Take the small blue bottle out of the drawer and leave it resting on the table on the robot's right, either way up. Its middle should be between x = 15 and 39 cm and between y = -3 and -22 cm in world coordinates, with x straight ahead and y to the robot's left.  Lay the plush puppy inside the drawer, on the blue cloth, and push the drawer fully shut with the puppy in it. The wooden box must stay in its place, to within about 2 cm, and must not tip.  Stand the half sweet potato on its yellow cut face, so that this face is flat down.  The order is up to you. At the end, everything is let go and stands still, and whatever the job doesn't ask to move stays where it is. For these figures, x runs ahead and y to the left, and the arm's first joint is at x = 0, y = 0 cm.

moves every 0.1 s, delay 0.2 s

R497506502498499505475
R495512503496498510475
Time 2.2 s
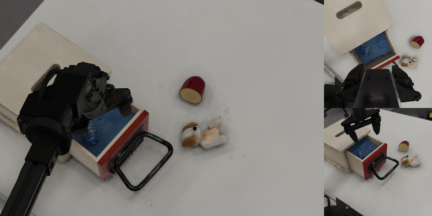C566 R481682322508598517409514460056

R494516504494497514487
R496516505494498514500
R499510503496500508500
R499509502497500507500
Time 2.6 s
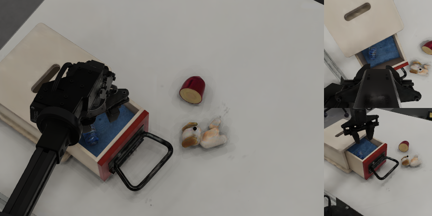C566 R478686324493599511410499455032

R497508503497499508500
R498509503497499507500
R499507502498499506500
R499505501498500505500
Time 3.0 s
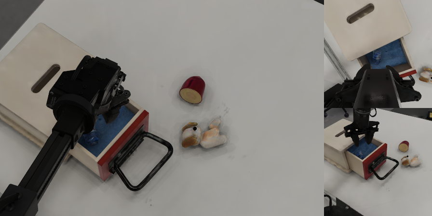C566 R477691325482598504412486454032

R500505502498500505500
R499506502498499505500
R499506502498500505500
R500503501499500503500
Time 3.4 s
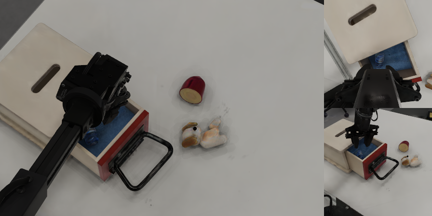C566 R476693326475597501414478454032

hold
R502499500
R502498500
R502498500
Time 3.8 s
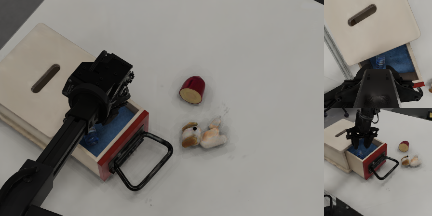C566 R475695326471596498416473454032

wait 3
R496513500
R491526499
R491528498
R492526496
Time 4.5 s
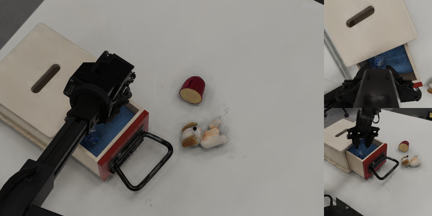C566 R476695327471596500415474454032

R494518498
R495513498
R496508498
R496506498
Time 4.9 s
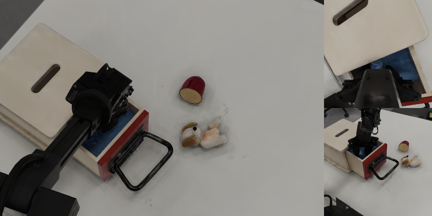C566 R474704327470596500415474455032

R496504499500500500477
R496504498499499500477
R497503498499499500487
R498502499499499500489
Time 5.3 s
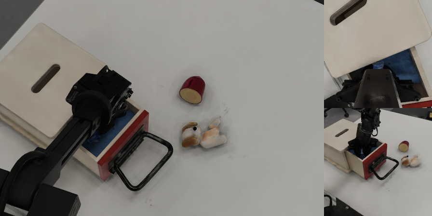C566 R474705327470595501415474455021

R498502499499499500489
R497503498499499500489
R501484499
R506466499
R508461500
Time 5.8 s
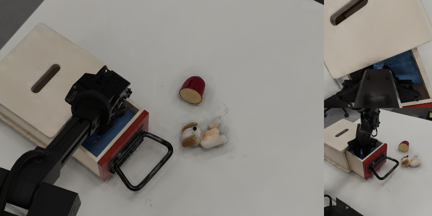C566 R473706327470595500415473455021

R510459504503501499490
R509476502
R506490501
R503498500
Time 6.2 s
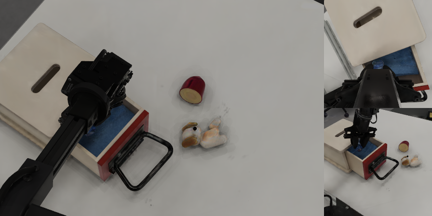C566 R473693326467594498417470453021

R503498500
R503498499
R503498500
R503498500
R502498500
hold
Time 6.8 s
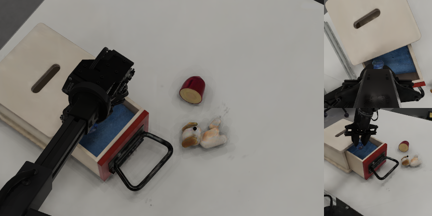C566 R474692326467594499417470453021

hold
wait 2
R512500494499506498490
R524500488497512496490
R532501483497516495490
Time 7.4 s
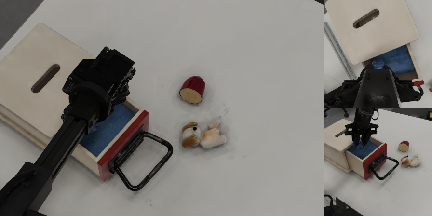C566 R475691326468595499416471455021

R532503482497517495490
R521503487497512497490
R520506487497512498490
R526508484497515496490
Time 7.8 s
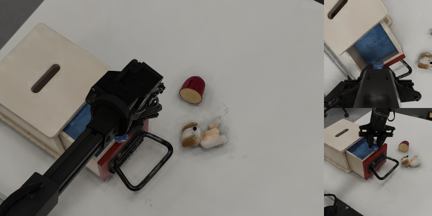C566 R487691322475597502406476474021

R520507487498511497490
R519511488498511497490
R524515486496515496490
R519512488497512497490
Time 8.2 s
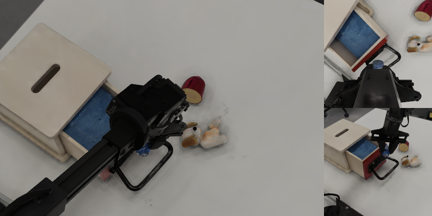C566 R496692317480598503402480490021

R518515488497511498490
R522520486497514496490
R517517488497511498490
R515519488497511499490
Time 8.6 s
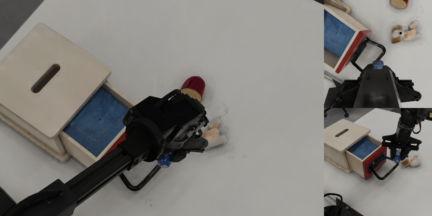C566 R503695314486599504401486505021

R519524487496514497490
R515521488497511498490
R514520489497510498490
R516520489497512497490
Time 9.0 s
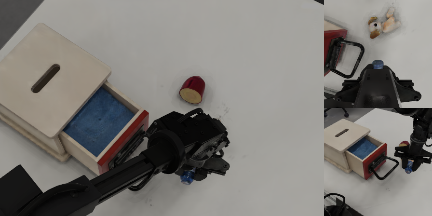C566 R513703309493600502404492526021

R515521488497512498490
R507514492498506499490
R503514495499503500490
R503515496499503500490
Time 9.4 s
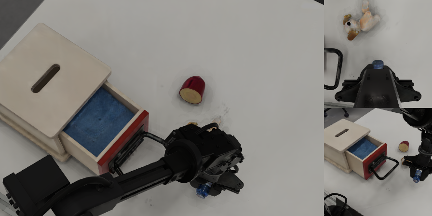C566 R519709305497600499409497541021

R502516495498503500490
R501514496499503500490
R501512497
R501511497499502501490
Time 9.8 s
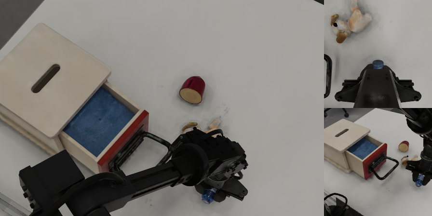C566 R521712304498600498410499544021

R500509497
R499509498
R498510499
R498508499
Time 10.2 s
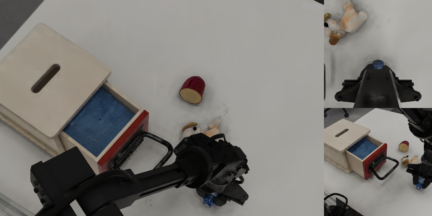C566 R522716303498600498411499546021

R497506499
R498504499500500500518
R498504499500500500518
R498504499499500500513
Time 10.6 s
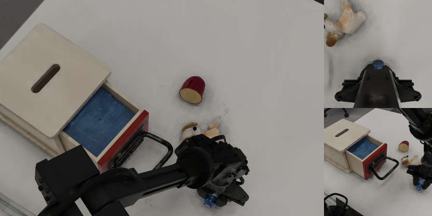C566 R522717304499600498412500547023

R498504499
R498503500
R498502500
hold
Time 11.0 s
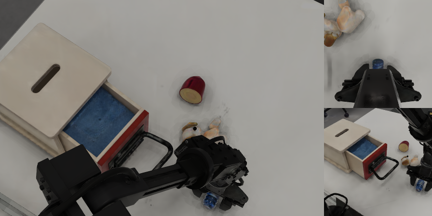C566 R522718303499600497412500547037

hold
hold
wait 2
R499485503500504500518
R498470507501508500518
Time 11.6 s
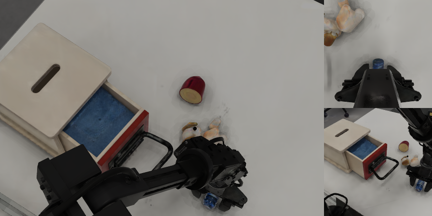C566 R522718303499600497412500547037

R498473513501513500510
R498480520502516498500
R496488522501517499500
R495491521501518499500
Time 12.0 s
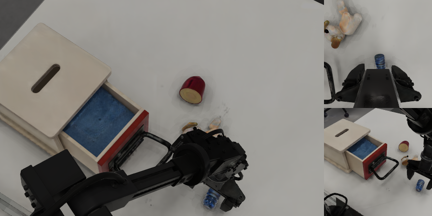C566 R521712304497600496421500561055

R495492521501517499500
R494493521501517499500
R494493522501517499500
R494492521501517500500
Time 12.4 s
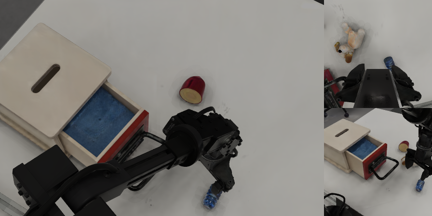C566 R519709311498600497438501579055

R495492521501518500500
R495493521501518500500
R494494521501517500500
R494495519501515499500
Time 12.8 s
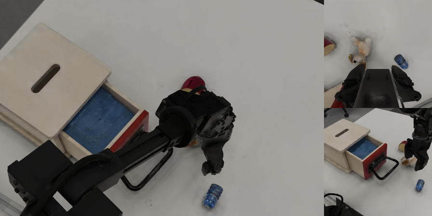C566 R517706319500600499466501594055

R495496514501509500500
R496499511500504501500
R497502509500503500500
R497503509500502500500
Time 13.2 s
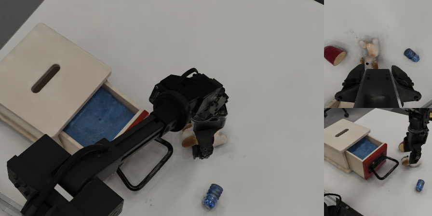C566 R516705325500600499484501599055

R497502510501502500500
R498502510501502500500
R498502509501502500500
R498502508
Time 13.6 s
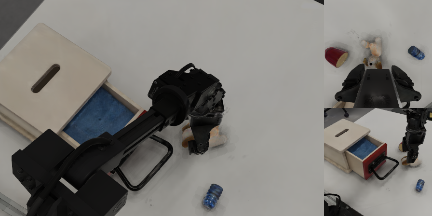C566 R514707327499600498489502599055

R498500506
R499498505
R500497505
R500498504
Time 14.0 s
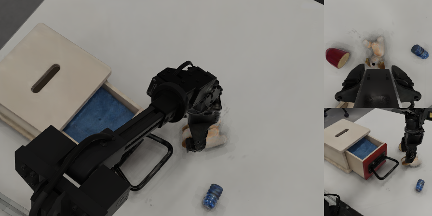C566 R514708328499600498490502599055

R500498504
R499498504
R500498503
hold
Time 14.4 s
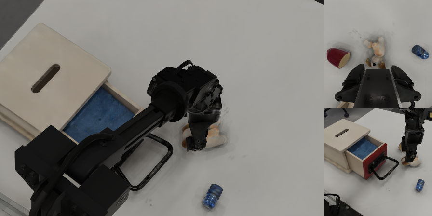C566 R514708329499600498490502599055

hold
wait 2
R499512497
R497524495
R496527496
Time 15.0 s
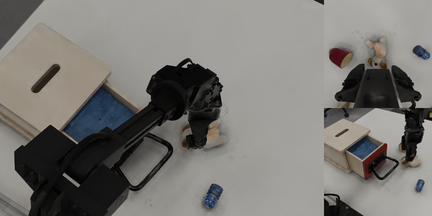C566 R514708330501600500490500599055

R495525496
R497517498
R497512497
R498508498
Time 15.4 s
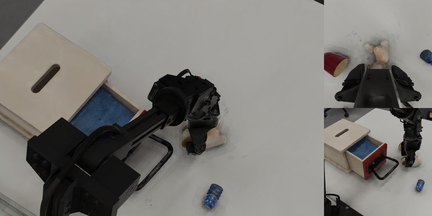C566 R514716330501600501489500599055

R499505498
R498504498499500501460
R498502498499501501460
R498502498499500501460
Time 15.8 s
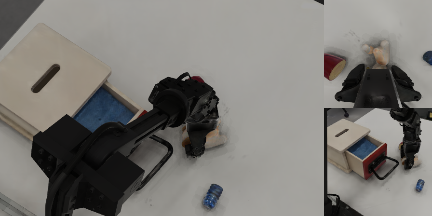C566 R514718329501600500489500599048

R499502498500500500465
R499502498500500500465
R499502498500500501465
R501487499
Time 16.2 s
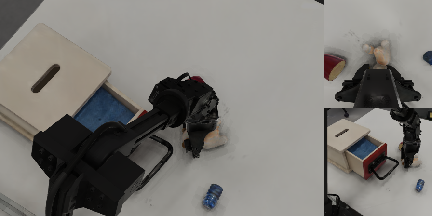C566 R514719329501600500490500599036

R502473500
R503470500
R505468502
R504480502
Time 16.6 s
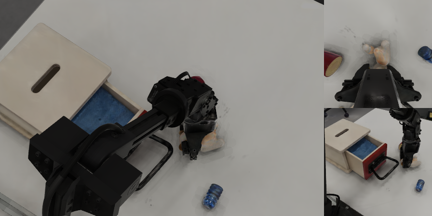C566 R513715328498600497490503599036

R503491502
R502496500
R502496501
R502497501
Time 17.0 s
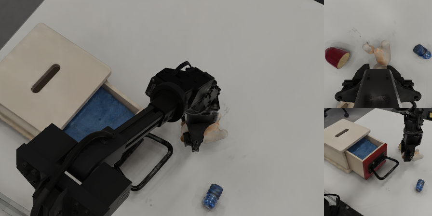C566 R513709329499600498490502599036

hold
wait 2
R499494499498493500490
R497489499496487501490
R495486500495483502490
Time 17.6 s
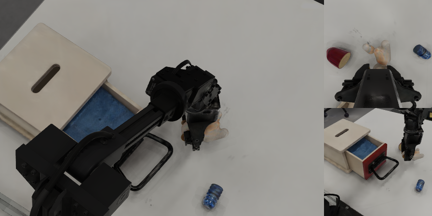C566 R513709329499600498488502599036

R495485500495481502490
R495485500495480501490
R494485501495480501490
R494485501495480501490
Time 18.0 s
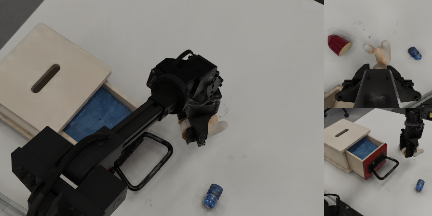C566 R512703327496599491467507594036

R494485501495480501490
R493485501494480502490
R493485501495480502490
R493486501495480501490
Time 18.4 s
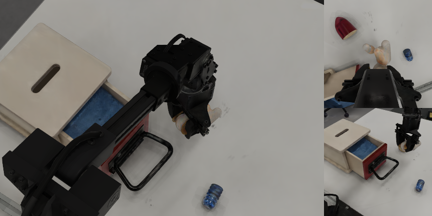C566 R510697327496598483442512581036

R493487501495480501490
R492488501494480501490
R492488500494480501490
R491488500495480502490
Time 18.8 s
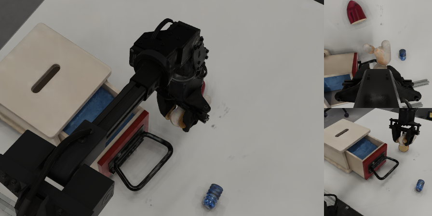C566 R508692327498597476424515563036

R490489500495480502490
R490491500495480501490
R489492500495480501490
R487493500494480502490
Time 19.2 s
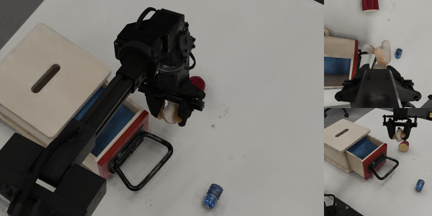C566 R505687326504595468408516536036

R486495499494480502490
R484498498494480501490
R483499498494480502490
R483502497493479502490
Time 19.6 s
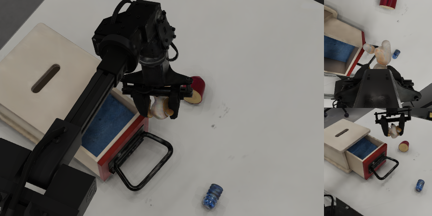C566 R501683326511593464402515509036

R483504496493479502490
R483505496494480502490
R483505497494480502490
R484507497494479502490
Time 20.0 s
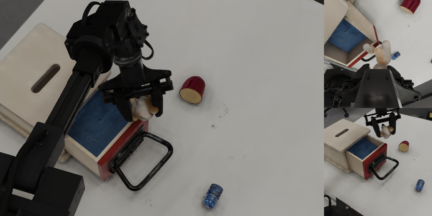C566 R495683325518590461403511480036

R484508498494479501490
R485509498494479501490
R485511498494479502490
R483517499495481502490
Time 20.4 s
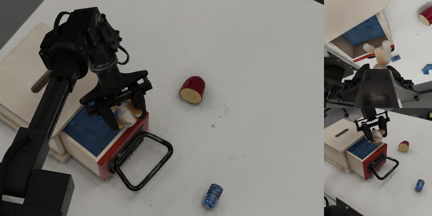C566 R489685323527587459411505454036

R482523502495483501490
R484525504498489502490
R487524504501495503490
R492517502
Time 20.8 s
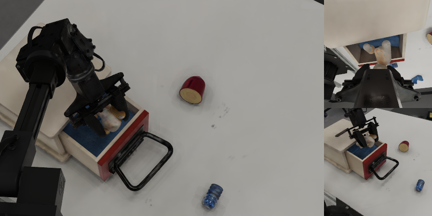C566 R483690324534587463424502435036

R495512501506499506490
R496511502512499511490
R498510500513500513490
R500508500514501514490
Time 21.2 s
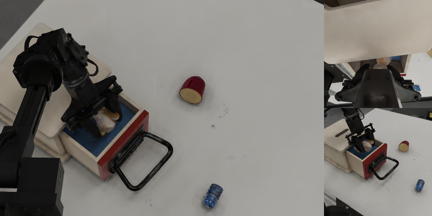C566 R480697326530590470428501431036

R501510498514501513490
R501510497512501511490
R501509497508501508490
R501508498508501508490
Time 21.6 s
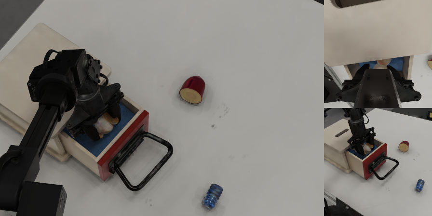C566 R479701327512599488428500431036

R500509498509500509490
R501508498507501507490
R501507497503501503490
R500506498
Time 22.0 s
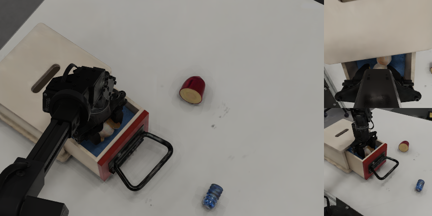C566 R479703327500600500428500430035

R500505498
R500504498
R499503498
R499503498
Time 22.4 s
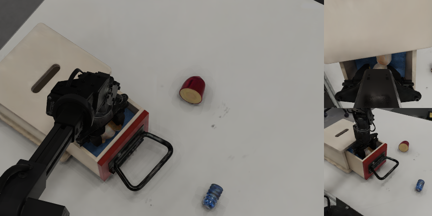C566 R480704326498600502428500431035

R499503499
R500502499
hold
hold
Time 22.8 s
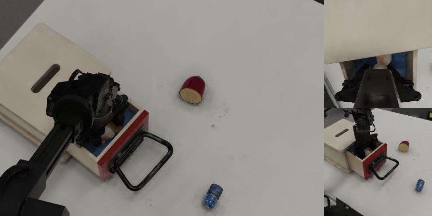C566 R480705326498600503428500431035

R500500500500500500514
R500500500500500500514
R500500500500500500511
hold
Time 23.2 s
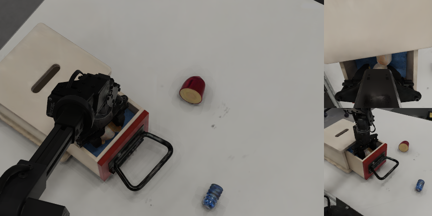C566 R480705326498600503428500431036

hold
hold
hold
R501481500
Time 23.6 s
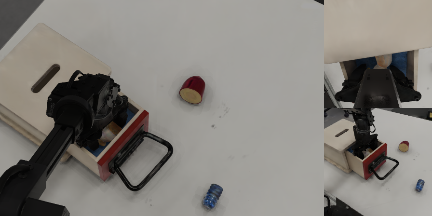C566 R480705326498600502428500431048

R502461500
R514464494500498499500
R523476489501497498500
R525486485500498498500
R520488488
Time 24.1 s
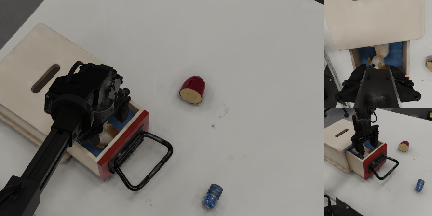C566 R482695324497600501429498429048

R516491489500499499500
R513494491
R511495493499499499500
R509496494
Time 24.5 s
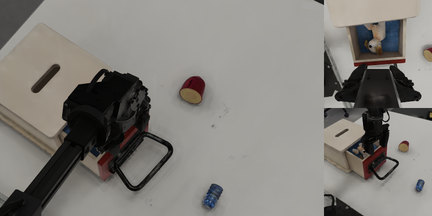C566 R489692319497600501431499428048

R508496495
R508496495499498499500
R507496495
R507495496
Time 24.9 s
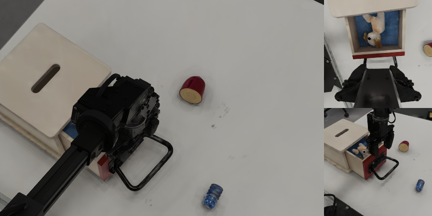C566 R492692317497600501431498427048

R507496496
R505496498
R503496500
R501497501
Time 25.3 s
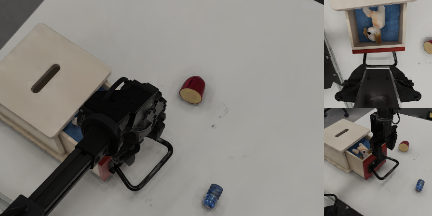C566 R494691315497600500432498427048

R501497500
R501497500
R501497500
R501498500
hold
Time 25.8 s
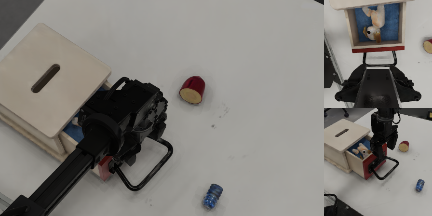C566 R494691315497600500432498427048

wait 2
R508510493500499499500
R515521485
R517523484
R514528483498501501500
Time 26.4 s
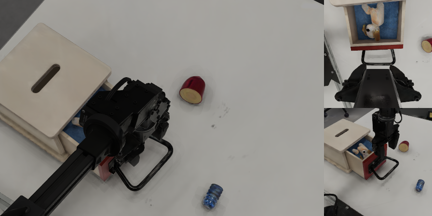C566 R496691315498600501434499425048

R513533484
R513536482498500501500
R508524488
R496520499
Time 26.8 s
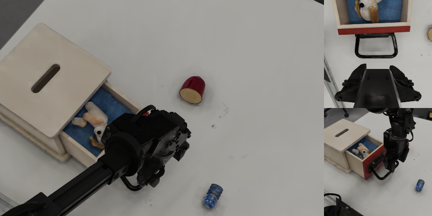C566 R504701309501600502434502425048

R488522509
R478517514
R469507519
R468502521
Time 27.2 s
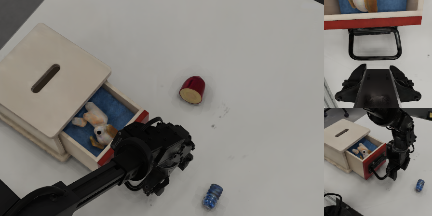C566 R505708309501600502433502426048

R469502520
R474502516
R478503512
R482503510
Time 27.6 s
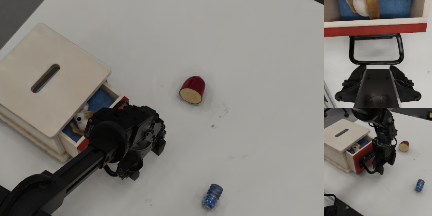C566 R494709316502600500434502425048

R485502509
R487502508
R489502507
R490502506
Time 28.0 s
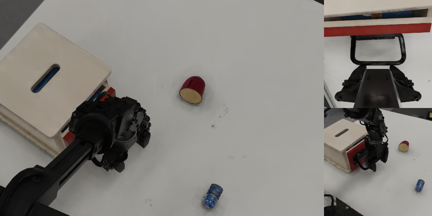C566 R489709319501600500434501425048

R490502506
R490501506
R490501506
R492502504
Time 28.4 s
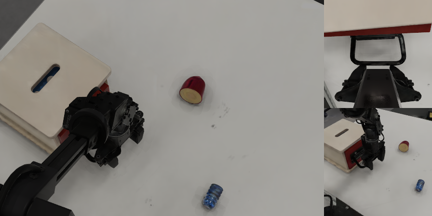C566 R486709321501600500434501425048

R494502502
R496502502
R496502502
R496502502
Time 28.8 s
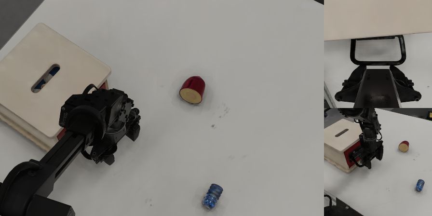C566 R485709322501600500434501425048

R496502501
R497501501
R498501500
hold
R508488495499501500508
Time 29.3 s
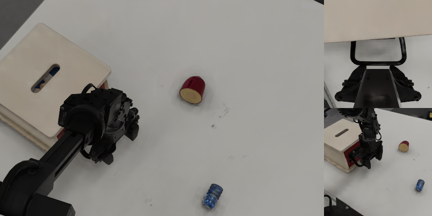C566 R485709322501600500434501425048

R517476490498503500508
R520478498497511498505
R520485508496518497500
R518492512494519498500
R520497512492518498500
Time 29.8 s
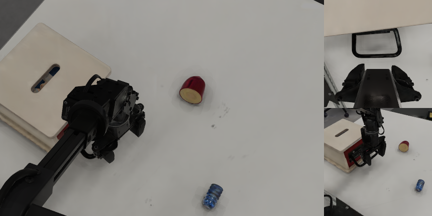C566 R487703322500600496429497430055

R520498512492519498500
R520498512493519498500
R521499512493518497500
R522499512492518497500
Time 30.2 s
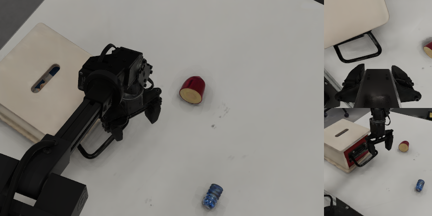C566 R492701328500599486414493450055

R521500512492519498500
R522501513493519498500
R522501513493519498500
R522500512492519498500
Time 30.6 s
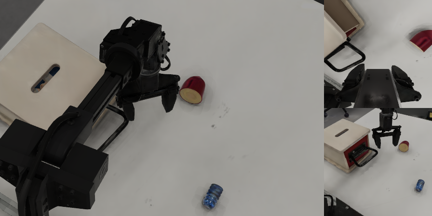C566 R497701335498597476404491473055

R522500511492518497500
R523501512493519497500
R522502511492519498500
R522502511492519498500
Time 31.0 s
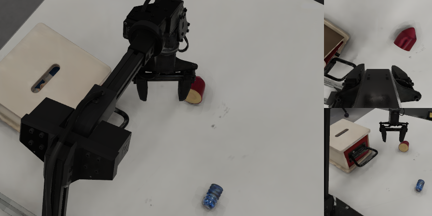C566 R503701342494594467400493498055

R520504510493519498500
R519504509494517498500
R516503505496512499500
R513506501498507499500
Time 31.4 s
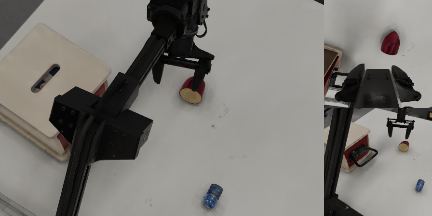C566 R509702347488591459403498522055

R512506499499505499500
R511505498499505500500
R511505497499505500500
R511505497499504499500
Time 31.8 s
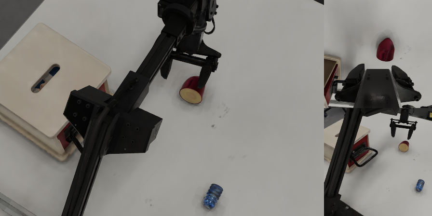C566 R511704350487590458404499529055

R510505498499504499500
R510504497499504500500
R509501496499503500500
R508499495499503499500
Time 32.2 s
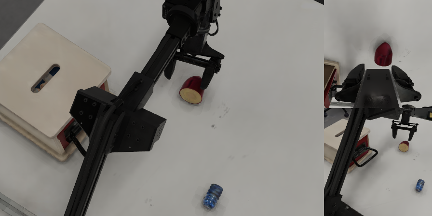C566 R513707351486589457405500531055

R507498495
R507498495
R507497496
R505498497
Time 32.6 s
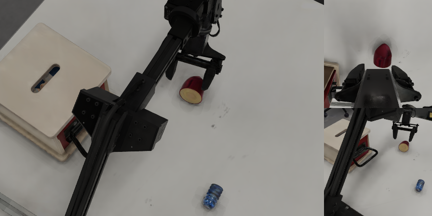C566 R513707351486589457405500532055

R503499498
hold
hold
hold
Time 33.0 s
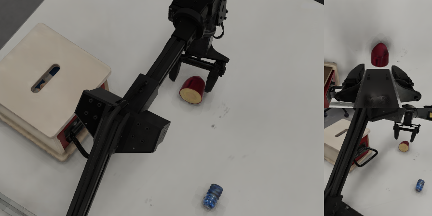C566 R514707350485589457406500534055

R502509502
R503519504
R503523504
R502524504
R502517503
R501512503
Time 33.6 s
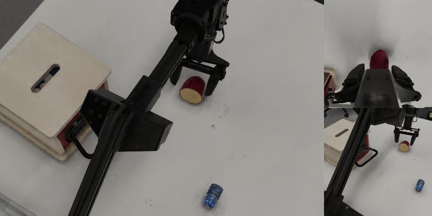C566 R515713351484588456406500534055

R501508502
R501505502
R501503501501500500469
R500503502501500500469
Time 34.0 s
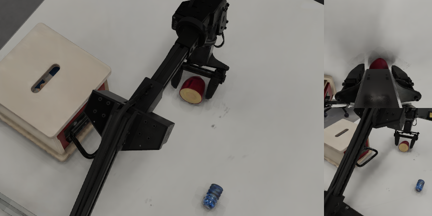C566 R515716351484588456406500534055

R501503501500500500481
R501502501501500500485
R500502500500500500485
R500501500500500500485
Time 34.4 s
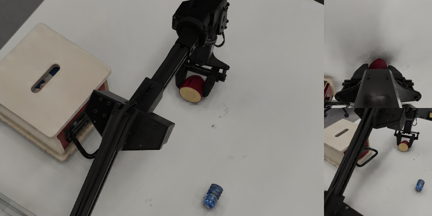C566 R516716352484588456406500534040

R499489498
R497477496
R496473495
R496470496
R497481496
R498492498
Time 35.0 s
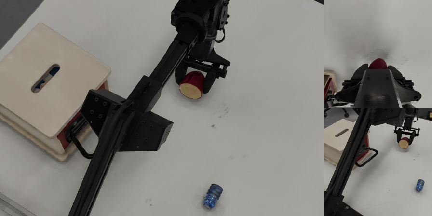C566 R515711351485589457406501534040

R498498498
R498498498
R498498498
R498497499
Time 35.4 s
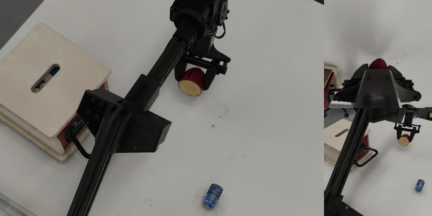C566 R515708351485589458406501534040

R499497499
R499498500
R499499500
hold
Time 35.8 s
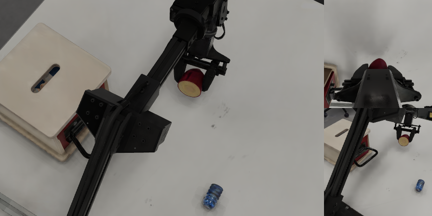C566 R515708350485589457406501534040

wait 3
R500502500507497500490
R500503501515495500490
R501501501519494500490
R502500500519495500490
R502501500519495500490
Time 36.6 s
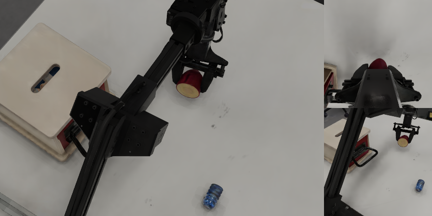C566 R514709350486593467405497530040

R502502500519495500490
R501501501519495500490
R502501500519495500490
R502501500519495500490
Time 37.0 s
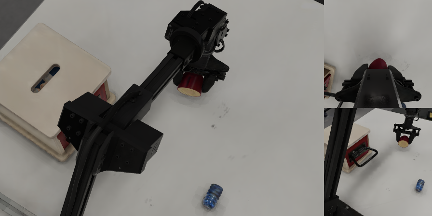C566 R514710351487598489403490521040

R502502500519495500490
R502502501519495499490
R503502500518496499490
R503501500518496500490
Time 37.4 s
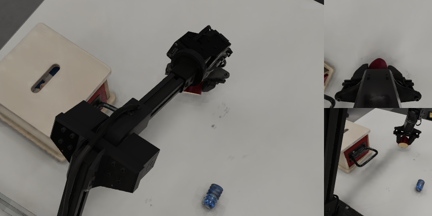C566 R514711351485597517402483507040

R503501500518496500490
R504501500519496499490
R503502499518496499490
R503502499518496500490
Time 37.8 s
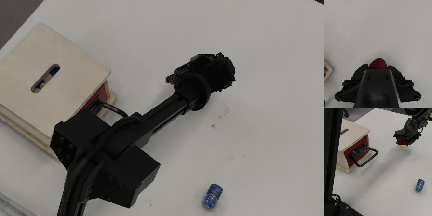C566 R514711352481591538402482495040

R504503499518496500490
R504503498517497500490
R503504498517497500490
R503504498517496500490
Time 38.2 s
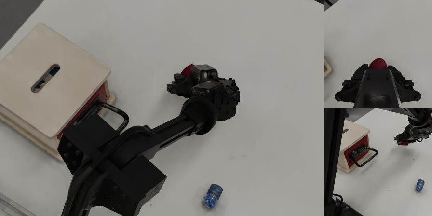C566 R514711353476574563403486480040

R502506498517495501490
R502506498517496501490
R502507498517496502490
R502508498517495502490
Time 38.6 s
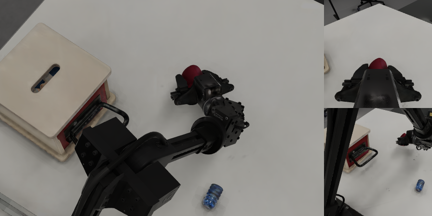C566 R515710353471555578405494469040

R503509499517495501490
R504511500513497501490
R505511501509499500490
R505507501505500500490
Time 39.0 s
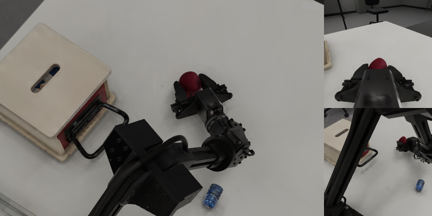C566 R514713352462534586408499460040

R504504501
R504502501500501499516
R504501501500501499516
R504500501501501499512
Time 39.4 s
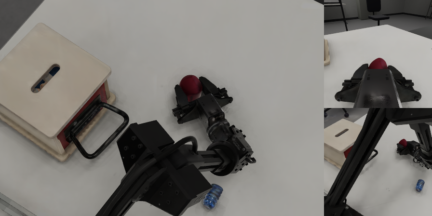C566 R514716352461529587409500459042

R503500501
R503501501
R503501501
hold
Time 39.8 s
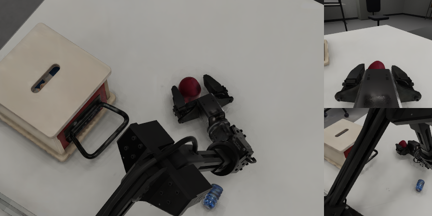C566 R515716352461529588409501459055

R501485496
R500469492
R501455492
R500447494
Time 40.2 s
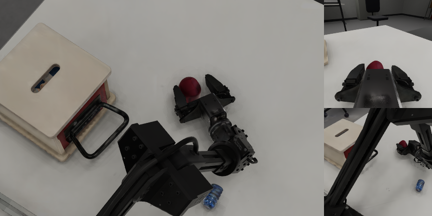C566 R516713352463528588408501461055

R499454496
R499462496
R498480497
R498492498
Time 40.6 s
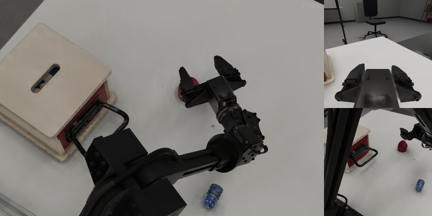C566 R517696351464527589408502462055

R498499499
R497500499
R498501498
R498501499
R498500499
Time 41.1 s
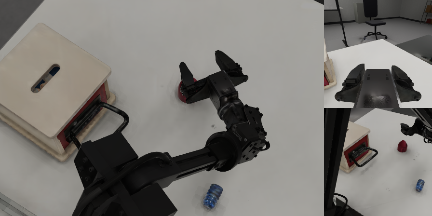C566 R517691350464527589408503462055

hold
hold
hold
hold
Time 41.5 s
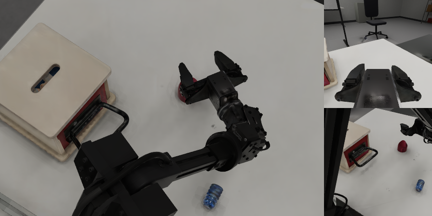C566 R517691350463527589408502461055

hold
hold
hold
hold
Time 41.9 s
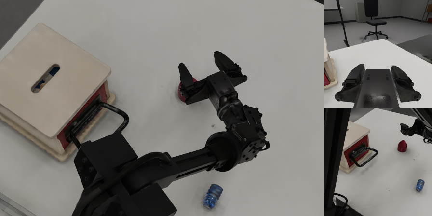C566 R517691350463527589408502461055

hold
hold
hold
hold
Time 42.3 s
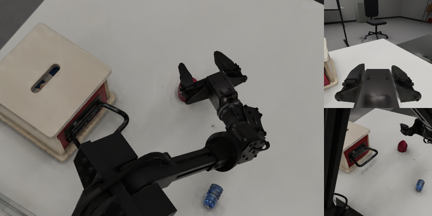C566 R517691350463527589408502461055

done
